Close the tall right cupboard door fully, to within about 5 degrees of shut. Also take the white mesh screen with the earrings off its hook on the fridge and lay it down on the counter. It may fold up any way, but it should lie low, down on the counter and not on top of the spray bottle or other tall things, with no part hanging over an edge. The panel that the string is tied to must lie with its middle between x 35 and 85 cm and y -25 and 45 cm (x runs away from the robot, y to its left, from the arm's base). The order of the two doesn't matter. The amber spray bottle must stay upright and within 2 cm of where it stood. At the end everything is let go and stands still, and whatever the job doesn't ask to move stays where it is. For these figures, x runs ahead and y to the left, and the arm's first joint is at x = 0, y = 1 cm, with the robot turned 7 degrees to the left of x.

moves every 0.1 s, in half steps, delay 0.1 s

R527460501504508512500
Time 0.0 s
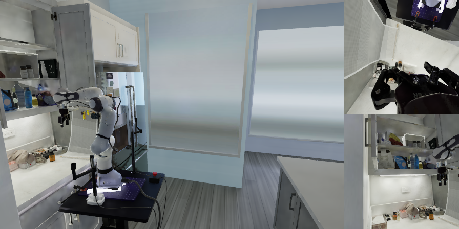C512 R254615657498600497504497400087e364552607

R552420503509514522500
R577382503512522534500
R598362503516524541500
R606360499517526544500
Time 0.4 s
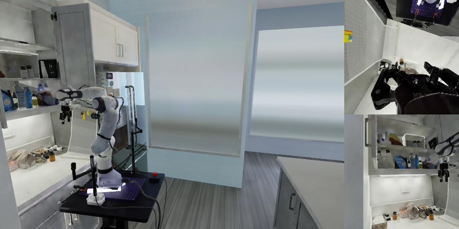C512 R257607658492600499500499400087e371552606

R606366498519526544500
R602372496518526542500
R597378499518526540500
R592378501518528540500
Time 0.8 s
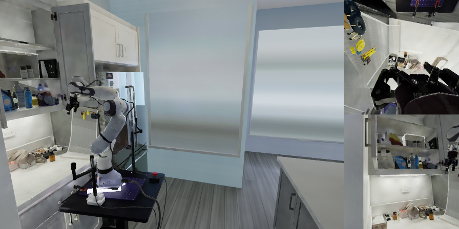C512 R274582658469595509485505401087e395558599

R589378505518528540500
R589378506518528540500
R590376507519528538500
R590374507519528538500
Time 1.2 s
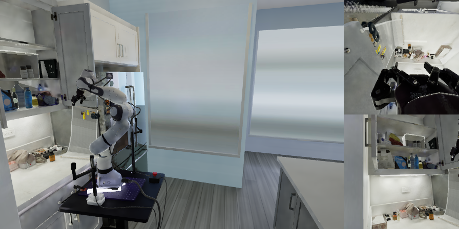C512 R287562659453586521471507404087e408566591

R590370509519530538500
R589366513519530538500
R587364517518530540500
R585364530519530538500
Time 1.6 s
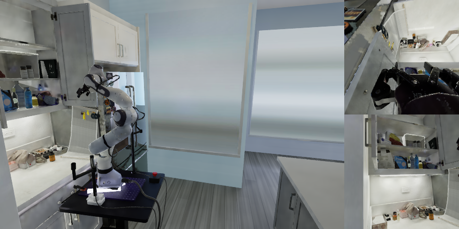C512 R301543659440573534458507410087e416573584

R582364544519530538500
R575370567516528535500
R568374588515526532500
R561382609513526530500
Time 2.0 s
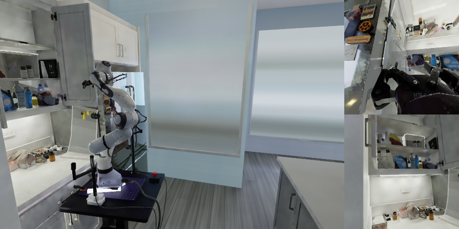C512 R313523664432556547445504417087e418577580

R552384621511524529500
R532416593508518520500
R515446562505514510500
R501470534503510503500
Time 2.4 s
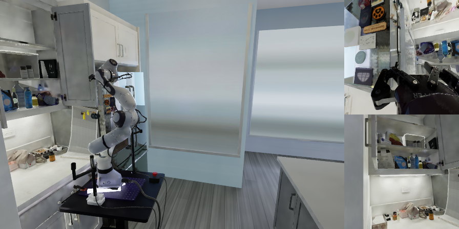C512 R321510676430544555438500421087e417575581

R499478521504508499500
R501484517504506499500
R503484516504506499500
R504486514503506499500
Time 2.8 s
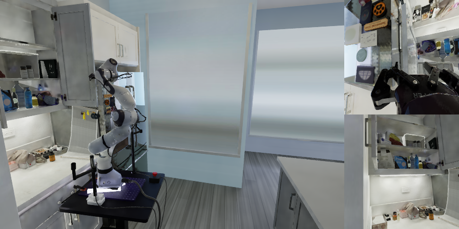C512 R321508679430543557437499423087e416574582

R504486514503506499500
R502486513503506499500
R502488513503506499500
R502488513503506499500
R502488513503506499500
R502488513503506499500
R502488513503506499500
R503490511
R501492509
R501496504
hold
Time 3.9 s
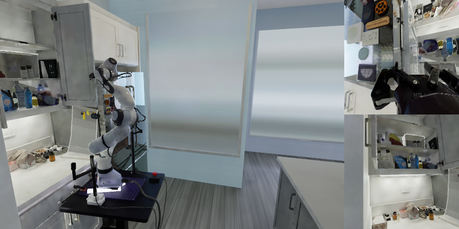C512 R321507681431543558435500424087e414573582

hold
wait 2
R475498506
R447498514
R424500519
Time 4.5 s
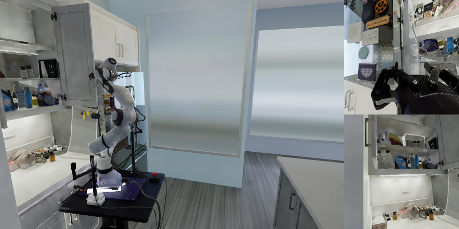C512 R320506681431543559435500424087e413572582

R410502523
R422502489500498500500
R437500454501496503500
R462498443501494503500
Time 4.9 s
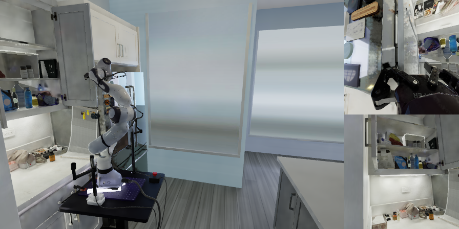C512 R308506683432543560434501425087e409568584

R469498422503492505500
R470504414503492505500
R469510403503490505500
R479514425501492503500
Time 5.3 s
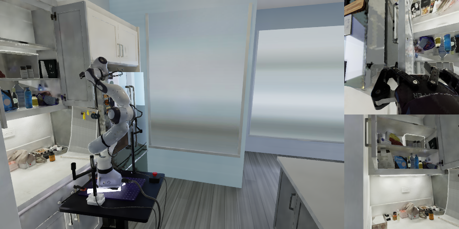C512 R302504673430541559436502423087e409568582

R474514426503492503500
R470514425503492503500
R463514414503490505500
R472514425501492504500
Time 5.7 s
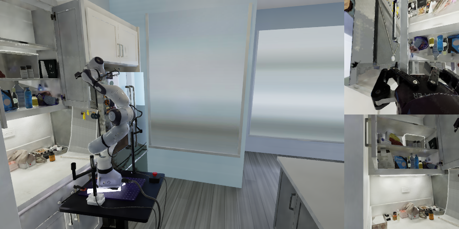C512 R297504663429540558438503421087e410569580

R468514424503490503500
R462514424503490503500
R454512417503490503500
R463512428501490504500
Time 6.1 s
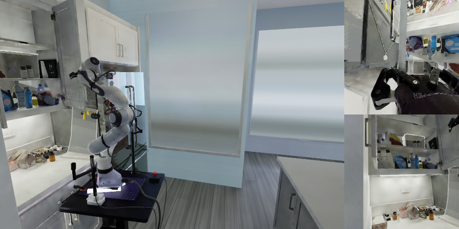C512 R291504653427538557441505420087e410570578

R456512428503490503500
R451512431503490503500
R443512426505488504500
R453510440503490503500
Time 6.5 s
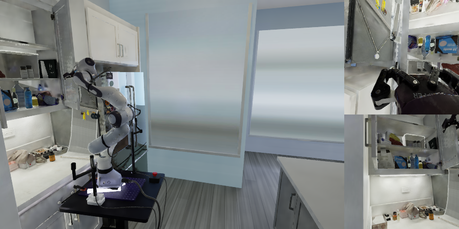C512 R283504643424536555443507418087e409570576

R446510440503490503500
R442508440504490501500
R433508435506488502500
R444506447504490501500
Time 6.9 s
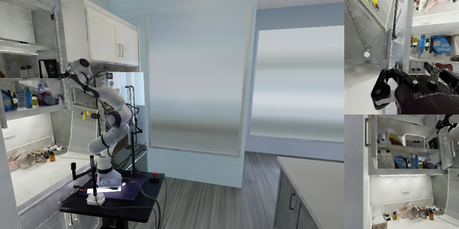C512 R275505634422534553447510416087e407569576

R439506450504490501500
R434504451506490502500
R425502447508488503500
R439500456506492502500
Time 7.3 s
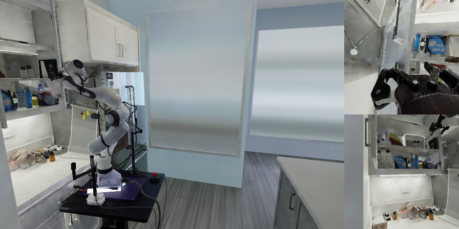C512 R266506628420532551450512414087e404567576

R434500459506490500500
R429496461508490501500
R420492461511490499500
R435490468510492501500
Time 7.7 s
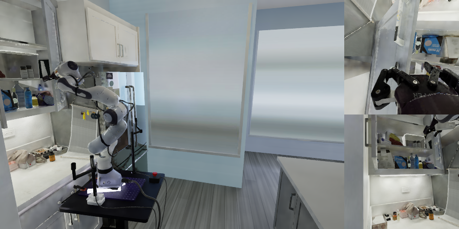C512 R254507621418530548455516412087e399564576

R430490470513492500500
R425488473513492500500
R416488474515490501500
R430488477513492500500
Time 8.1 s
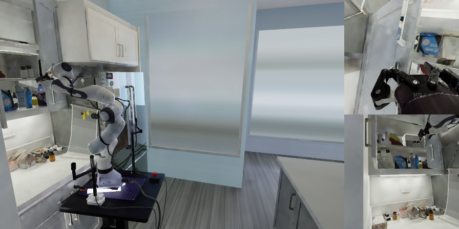C512 R242508618416528546459521411087e393561577

R424488481513490500500
R419486483515490499500
R412486485517488499500
R427486486515490499500
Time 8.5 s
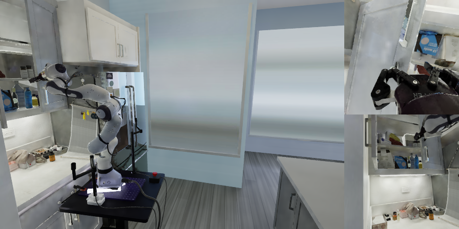C512 R230508616414526544462526411087e385557580

R423486489518490497500
R418484492520488498500
R425482492520488498500
R423484495520488498500
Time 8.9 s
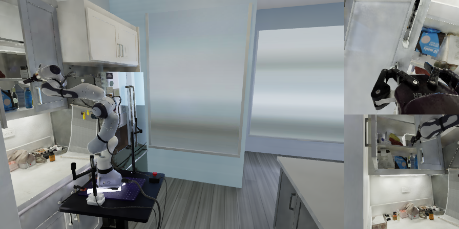C512 R218509616413525542466532412087e376554583

R425484498520488498500
R476484503515502499500
R527484507513514498500
R573484508509524499500
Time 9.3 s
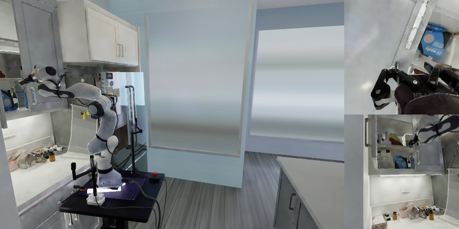C512 R209510619412523542468538413087e369553586

R580488499507524498500
R592498508505528497500
R598510522503532497500
R604520537503538497500
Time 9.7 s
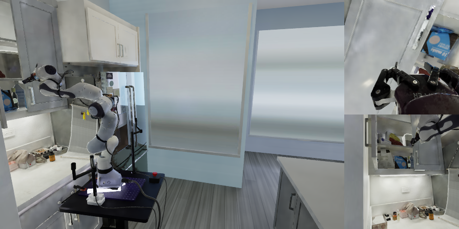C512 R217507622417522552459541418087e372554582

R584520526503530497500
R580522533505530497490
R579526541503532497490
R583528555503536497493
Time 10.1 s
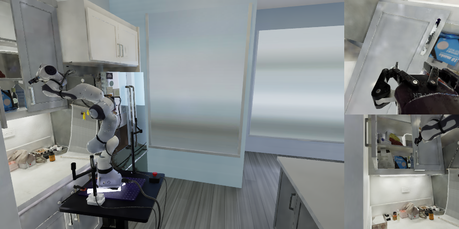C512 R225508628425522562450541424085e376556577

R570522542503530497500
R573522541505530497494
R576524544505532497494
R583526553505536497495
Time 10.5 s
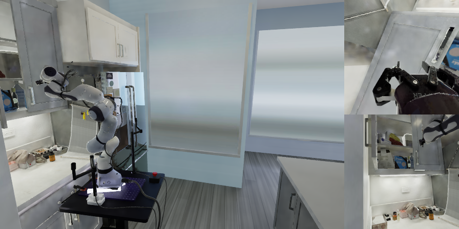C512 R234511639436523574439543434074e377557573

R571522539503530499500
R573520539503530499493
R576522542503532497493
R582524551505536497495
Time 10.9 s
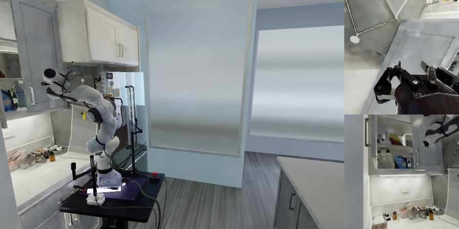C512 R242514648448523582430544443067e377559569

R570520538505530497500
R570520538505532497494
R575520542505534497494
R580522550505536497495
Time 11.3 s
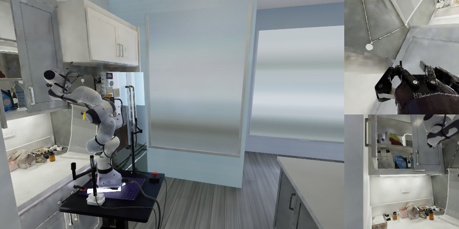C512 R250517657461523589423545455060e376560566

R568518535504530499500
R570518536504530499494
R573518539503532497494
R579520548503536497494
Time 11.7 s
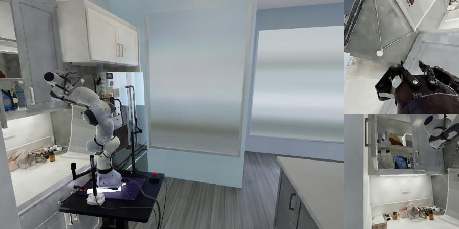C512 R258519666475523594418546467055e373561564

R564516534505530497500
R566516535505530497494
R570518538505532497494
R575520542505534497500
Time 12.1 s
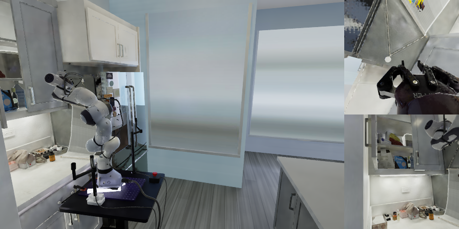C512 R267522676489522597414547479048e370561562

R563516532505528497500
R556514527503526497493
R550512521503524497493
R543510516503522499495
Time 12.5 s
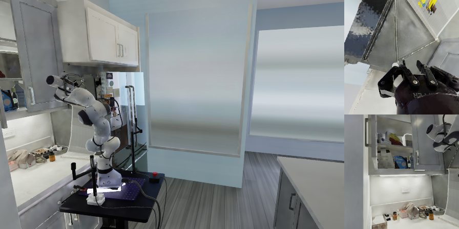C512 R274524683501521598413548490044e367561562

R536510512503518499500
R531508508503516499500
R527506503503514499500
R523504499503512499500
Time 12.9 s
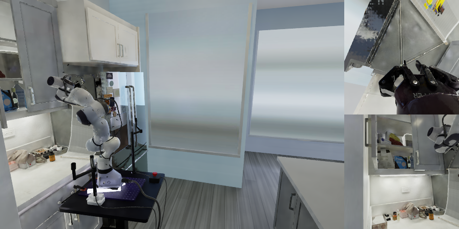C512 R279525688510521597412548498038e364561562

R522502499503510497500
R522502499503510497500
R522502499503510499500
R518504496501508498500
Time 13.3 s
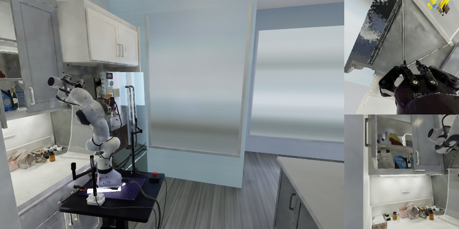C512 R281526690514520597413548502038e363561562

R514502490501506498500
R509500486
R508498484
R508498484
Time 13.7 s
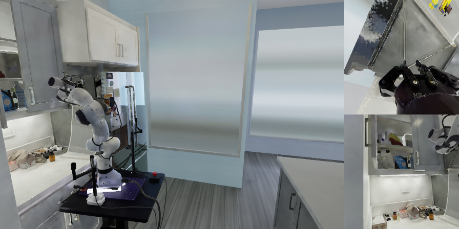C512 R282527692516521597413548504038e362560562

R508498484
R508498484
R508498484
R506496487
R505496491
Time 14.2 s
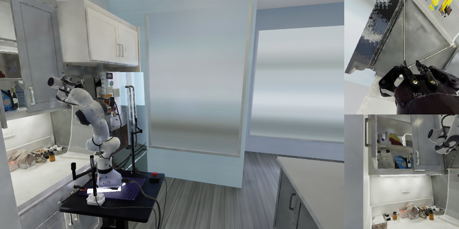C512 R283527691517520596413549505038e362561562

R504498495
R503500497
R503500497
R503500497
R503500497
R503500497
R503500497
R503500497
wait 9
R507500523500510500500
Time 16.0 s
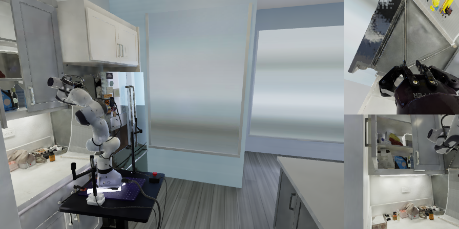C512 R284526690518520596413549506038e362561561

R516498541503520499500
R517496556503524499500
R509492556500522500500
R502488551500518500500
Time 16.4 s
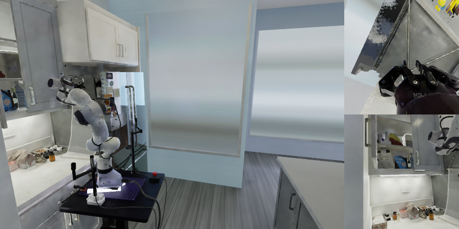C512 R287528693526518595415550514038e359560563

R500484544499514502500
R498484537499512502500
R497486533499510502500
R496486530499508502500
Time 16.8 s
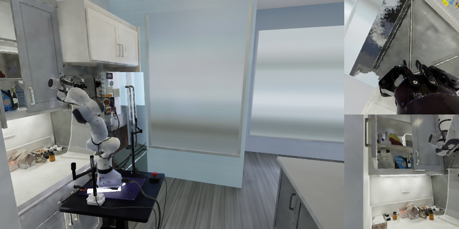C512 R289527699533518593416550520038e355559567

R494488525499506502500
R494488525
R496488526
R496488524
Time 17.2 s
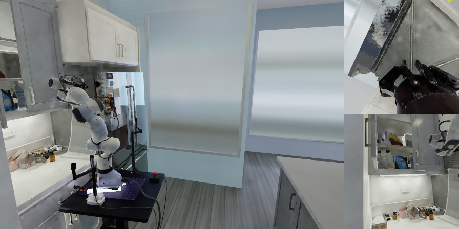C512 R290527701536518592417550523038e353558569

R496488520499502502461
R493490515499500502461
R492490512499500502464
R492492512499500502473
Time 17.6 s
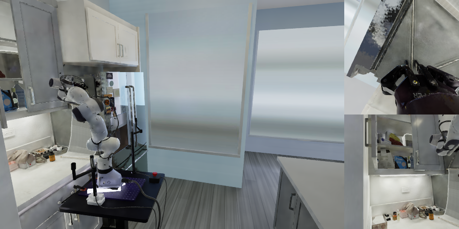C512 R290527703536518591417550523022e353558570

R492492512499500502482
R496490511499500502491
R499488510
R499488510
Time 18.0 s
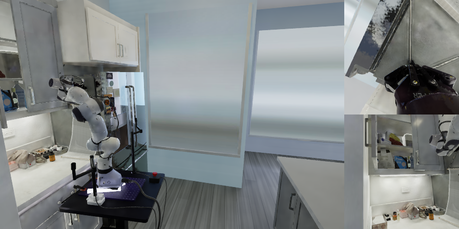C512 R289527703536518591417550523003e353557570

R499488510
R499488510
R499490510
R497492509
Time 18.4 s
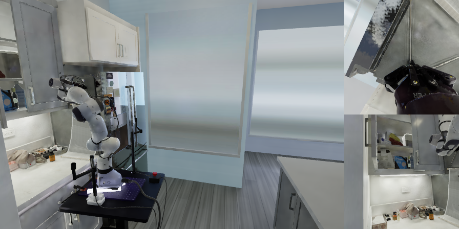C512 R289527703536518591417550523003e353557570

R497494509
R497494508
R499496508
R499496508
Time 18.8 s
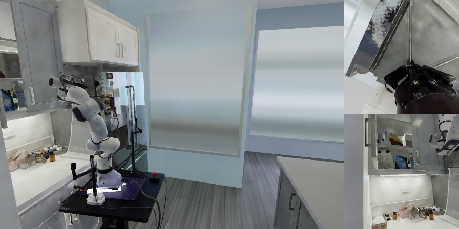C512 R289526703536519591416550523003e353557571

R499496508
R499496508
R499496508
R499496508
R499496508
R499498508
R499498508
R499498508
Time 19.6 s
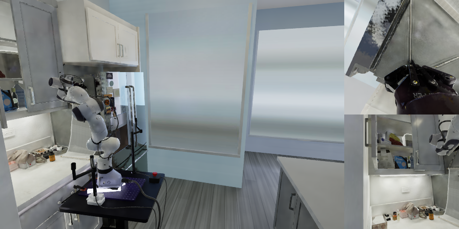C512 R289526703536519591416550523003e352557571

R499500508
R501500509
R501500509
R499480502
R499462497
R492434472500500494497
R484408446499500489497
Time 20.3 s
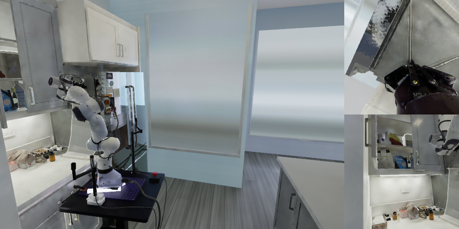C512 R289525703537519591416550523003e352557572

R477388412496500480497
R468392388492498474497
R463386395493488477497
R468374411494480481497
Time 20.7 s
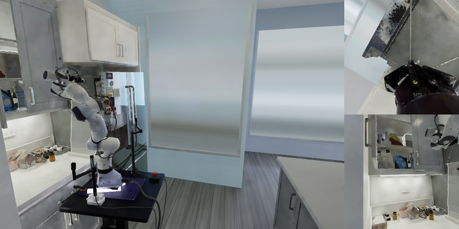C512 R287511695539517591420555524003e350556574

R476360439496470488497
R480354458494464492497
R474360451494458494497
R462370437493450496497
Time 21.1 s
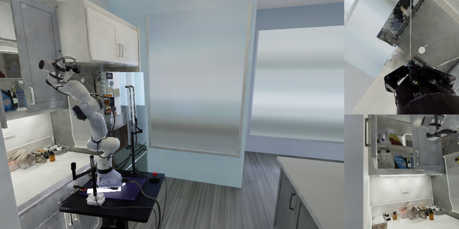C512 R285487683529514595422561515003e349555578

R451404418492448497497
R448434404492448497497
R448458398492452497497
R452478391495452496497
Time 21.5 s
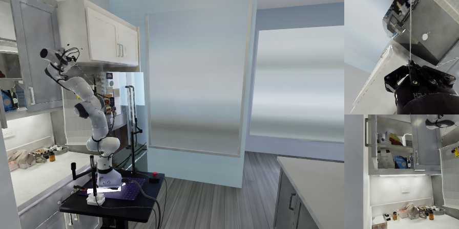C512 R284471676512514598421561501003e349554584

R458492387496452494497
R464500387497454495497
R472506383500456494497
R474512382502458494497
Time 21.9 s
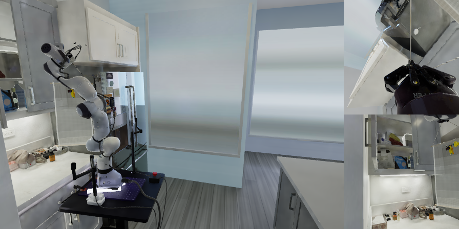C512 R278466661489517598422560481003e355554581

R476518382502458494497
R478520383501458496497
R482522384499458496497
R484522385499458496497
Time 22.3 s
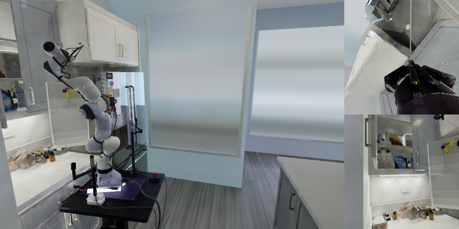C512 R275465646470516594428560467003e363555576

R486520386501458496497
R486520386501458496497
R487520388501458496497
R487520388501458496497
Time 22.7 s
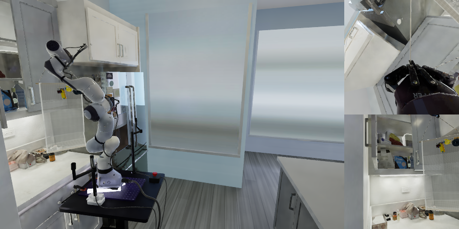C512 R272466631454516587435561454003e370556573

R487520388501456496497
R489520389501456496497
R489520389501456498497
R489520389501456498497
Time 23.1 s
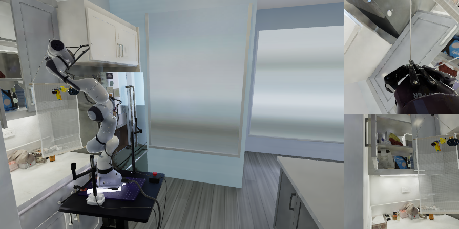C512 R270466615438516577445561443003e376557573

R491520389501456498497
R491522389501456498497
R493522388501454498497
R495524395499456497497
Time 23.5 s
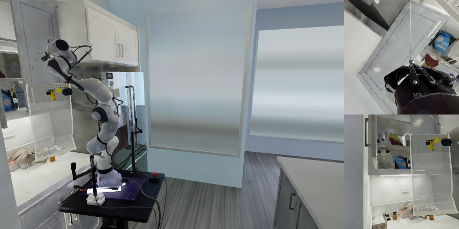C512 R267466600425516564457562434003e381558574

R497542402499458497497
R499560409501462498497
R500568424501468498497
R506588443501476498497
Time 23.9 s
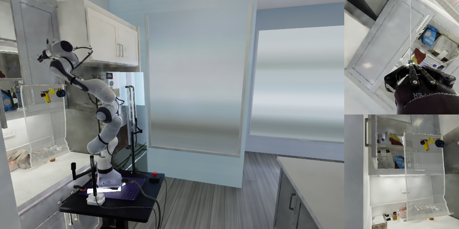C512 R265468589416516551468561428003e385559575

R513602462501482498497
R516616472499486497497
R519600481498490499497
R522604486496490501497
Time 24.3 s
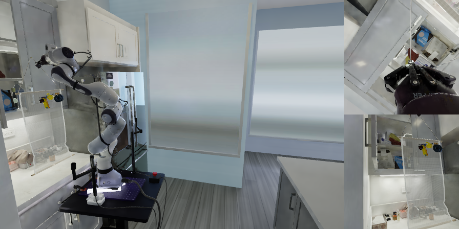C512 R263478582412516544475563427003e394562575

R523608489495490503497
R521614488495490503497
R523600489493492502497
R519592494492492504497
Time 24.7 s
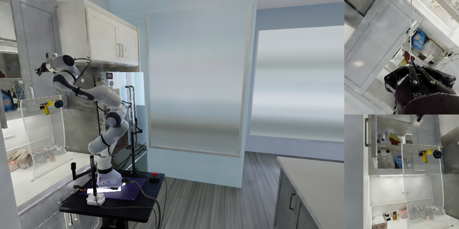C512 R263491580411517543477564427003e402567574

R514580496492492504497
R511572499492492504497
R509564499493492502497
R511556499493492502497
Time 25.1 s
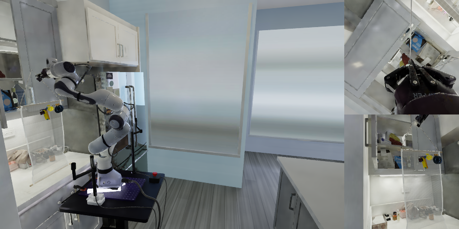C512 R262500580411517542477564427003e407570573

R511548497495492503497
R512544496494492504497
R512542496492492504497
R515540494492492504497
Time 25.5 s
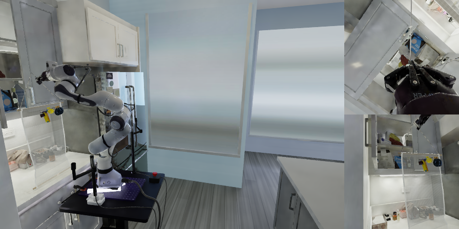C512 R261505580411516542477565427003e409572572

R515540494493492502497
R515534494493494502497
R516528495493494502497
R517522493494494504497
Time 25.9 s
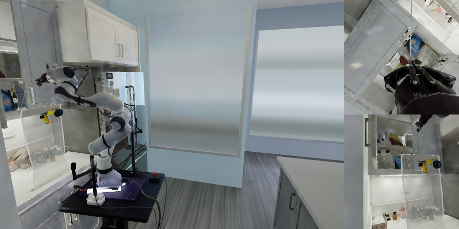C512 R261508581411517542478564427003e410573572

R517520493494492504497
R517520493495494503497
R517520493493494502497
R516518495493494502497
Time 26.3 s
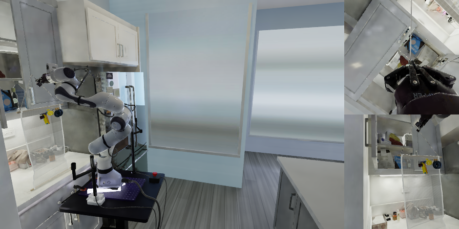C512 R261508580411516542478564427003e410573572

R516518495493494502497
R516518495493494502497
R516518495493494502497
R516518495493494502497
R516518495495494503497
R512514496497494501497
R508510496
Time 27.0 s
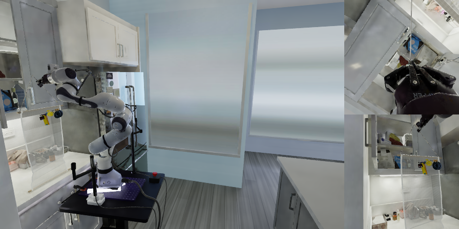C512 R262509580410517540478563425003e412574573

R503506499
R498504499
R498504499
R496504499
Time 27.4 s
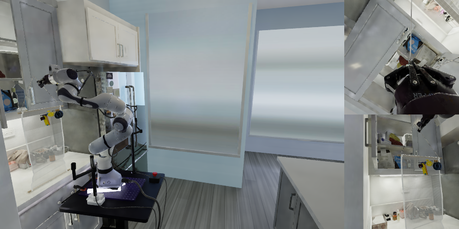C512 R263510580409516539479562425003e413575573

R498504499
R499502497
R499502497
hold
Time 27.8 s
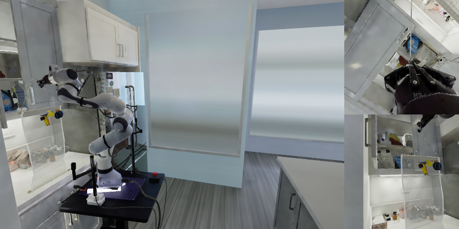C512 R263510580409516539479562425003e413575573

hold
hold
hold
hold
hold
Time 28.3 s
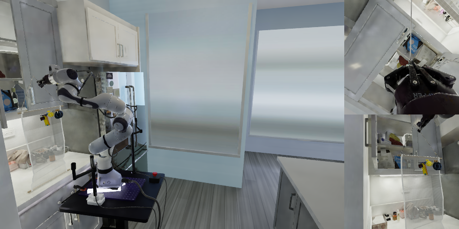C512 R263510580409516539479562425003e413575573

hold
hold
hold
hold
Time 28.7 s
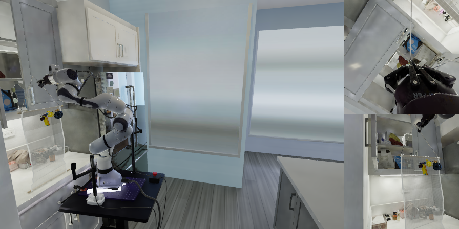C512 R263510580409517539479562424003e413575574

hold
hold
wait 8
R470500509
R442498516
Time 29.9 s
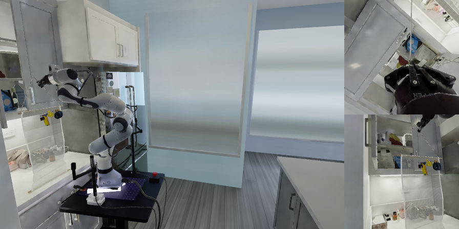C512 R263510580409517538480563425003e413574574

R425498521
R408494530
R399492532
R404486527
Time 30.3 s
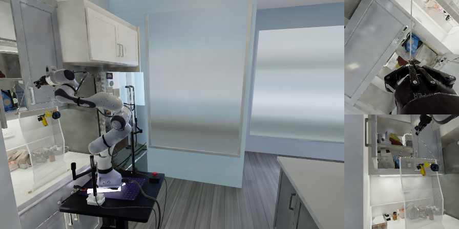C512 R256512582409517537481562424003e410572574

R401486524
R398486521
R407486519
R403490520501506503497
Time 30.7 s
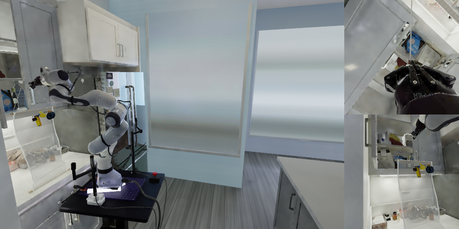C512 R242513586409518537482562424003e400566573

R400494521499506504497
R407494519499506504497
R414514518499504504497
R423534516
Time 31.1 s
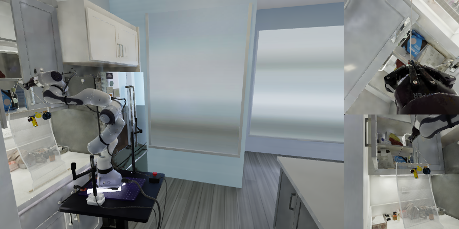C512 R230515589409518537481563424003e391561573

R437538513
R447554512499504504497
R456568511499504504497
R463568509499506504497
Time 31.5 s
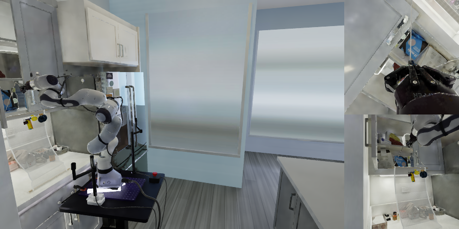C512 R221521591409518537482563424003e386559573

R465576509499506504497
R465580509501506504497
R469574511501504504497
R471578511501506504497
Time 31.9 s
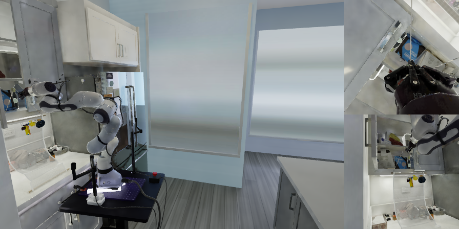C512 R215534592409518537482562424003e383560570

R470580513501506503497
R473574510501506503497
R473576512501506503497
R473578512501506504497
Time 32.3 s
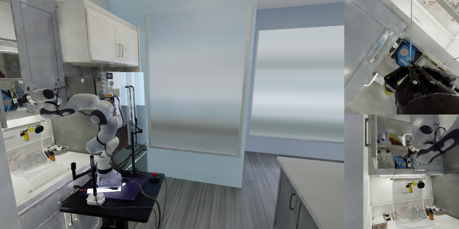C512 R210546594409518537482562424003e379560567

R475572513501506504497
R475578513501506504497
R475582511501506503497
R478576509501506503497
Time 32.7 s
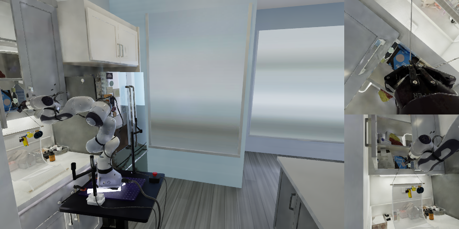C512 R206556595409518537482562423003e375561562

R487580508502506501497
R494584506501506498497
R499592504499504496497
R501572503499504496497
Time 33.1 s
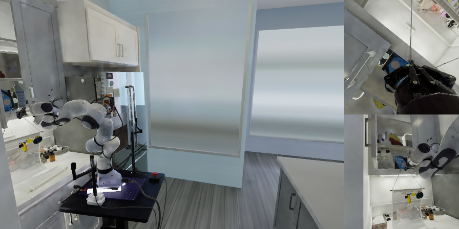C512 R203571596409520537482562423003e370564556

R508574501498504493497
R513576498497504489497
R518588496496504486497
R517574493496504488497
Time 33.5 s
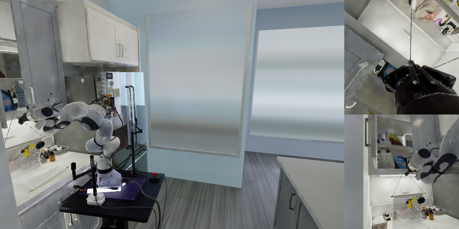C512 R205582596411525537485562423003e369565555

R518578491494504485497
R520586490495504484497
R520598490494504479497
R516582491493502483497
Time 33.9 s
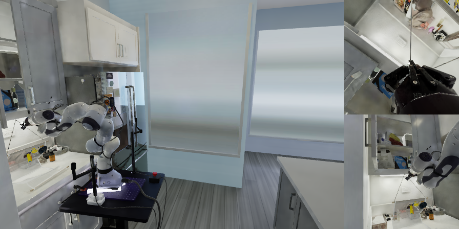C512 R207593596413531537489562422003e371565555

R509586491492502480497
R504592493492502478497
R503604492492502474497
R499586491493502477497
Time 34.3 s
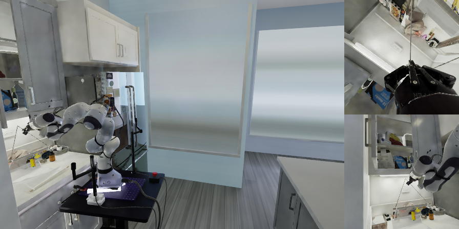C512 R210605595416540537494560420003e371564557

R496588492493500477497
R494590492494500475497
R494602492494500473497
R494584492495500477497
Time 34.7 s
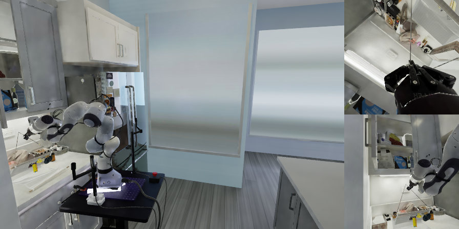C512 R210616595420548536499558419003e369562560

R491586495492500472497
R490590499492500466497
R488584498492500466497
R484588492490498461497
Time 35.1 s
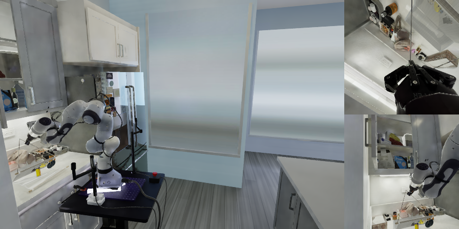C512 R211630596428560534506555417003e364558567

R484598490487498456497
R487588487488498460497
R485590487486498460497
R483592488486498460497
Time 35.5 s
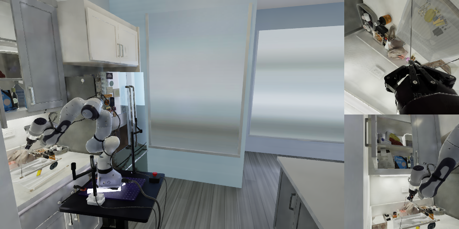C512 R211643596441574531516549414003e356555579

R480580491489498465497
R477580492487500464497
R478584497485502463497
R479580495482504465497
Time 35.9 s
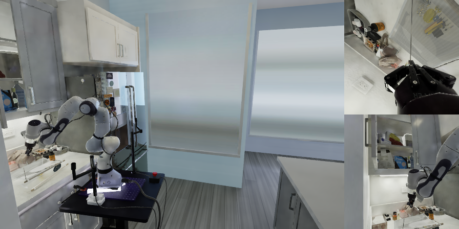C512 R212657595456585529526543414003e345554594

R474584496480504464497
R473590493481504462497
R473572491487504470497
R472574490487502468497
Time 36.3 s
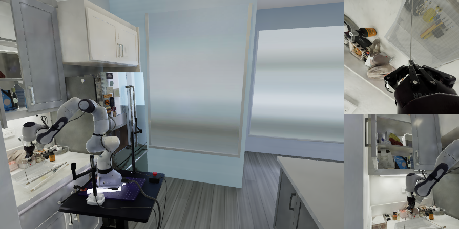C512 R211668596470593523532532411003e334557613

R470576496489502465497
R471554499494502473525
R473532499496502482525
R479512499499502491524
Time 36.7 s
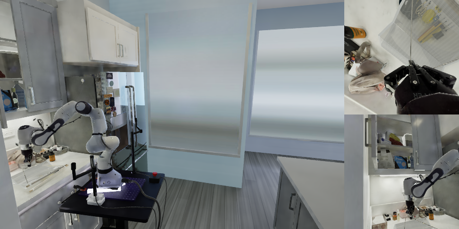C512 R210679595486598517536521409004e322566624

R484498505503502497515
R487492506505502497506
R491490509507502498500
R491490509507502498500
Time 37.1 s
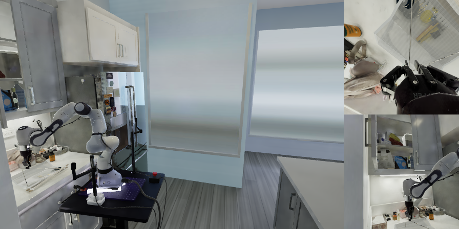C512 R208682594489598514537517409028e318570627

R491492509507504498500
R491492509506504500500
R491492509506504500500
R491492509506504500500
R491492509506504500500
R486444510506504500529
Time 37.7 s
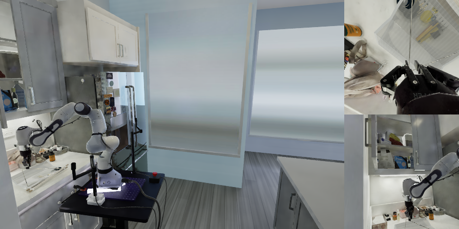C512 R208682594489598514537517409028e318569626

R481396513506504500529
R481354513504504499540
R485328512504502499540
R498368512506502500540
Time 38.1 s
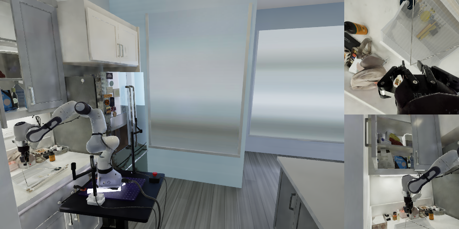C512 R205673594489598514537517408048e319568625

R506418513507502498531
R513464513505502497523
R513488511501502496514
R511494510501502496506
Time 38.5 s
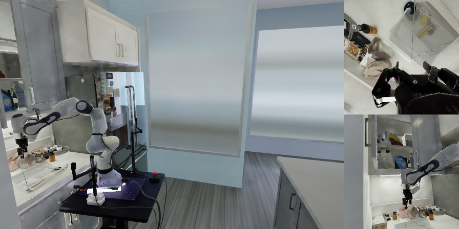C512 R204657595488598516537519409084e323564620

R509494509
R509494509
R508494509
R508494509
R508494509
R508494509
R508494509
R506492506
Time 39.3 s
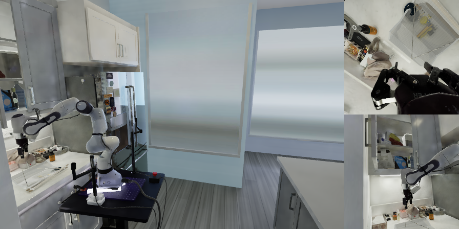C512 R204658595489598516537519409087e323564620

R504492506
R503492503
R504492501
R503492499
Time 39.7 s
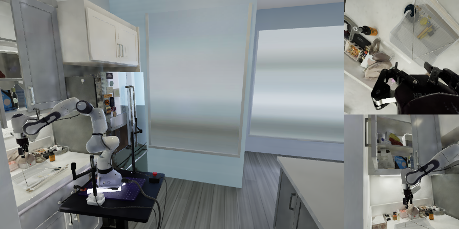C512 R204657596490598517536519409087e324564620

R503492499
R503492499
R503494499
R503494499
R502494501
R502494501
R502494501
R502494501
R502494501
R502496501
R504496501
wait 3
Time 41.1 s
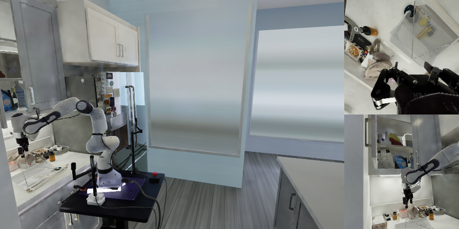C512 R205656596490598517536519409087e324564620

hold
hold
hold
hold
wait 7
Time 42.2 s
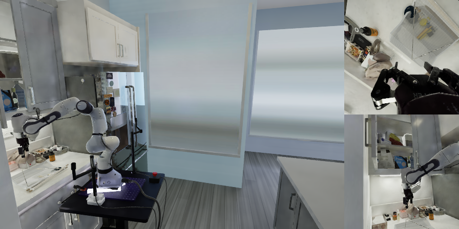C512 R205657596490598517536519409087e324564620

hold
hold
hold
hold
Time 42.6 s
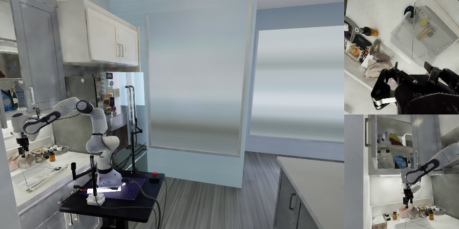C512 R205656596490598517536519409087e324564620

done
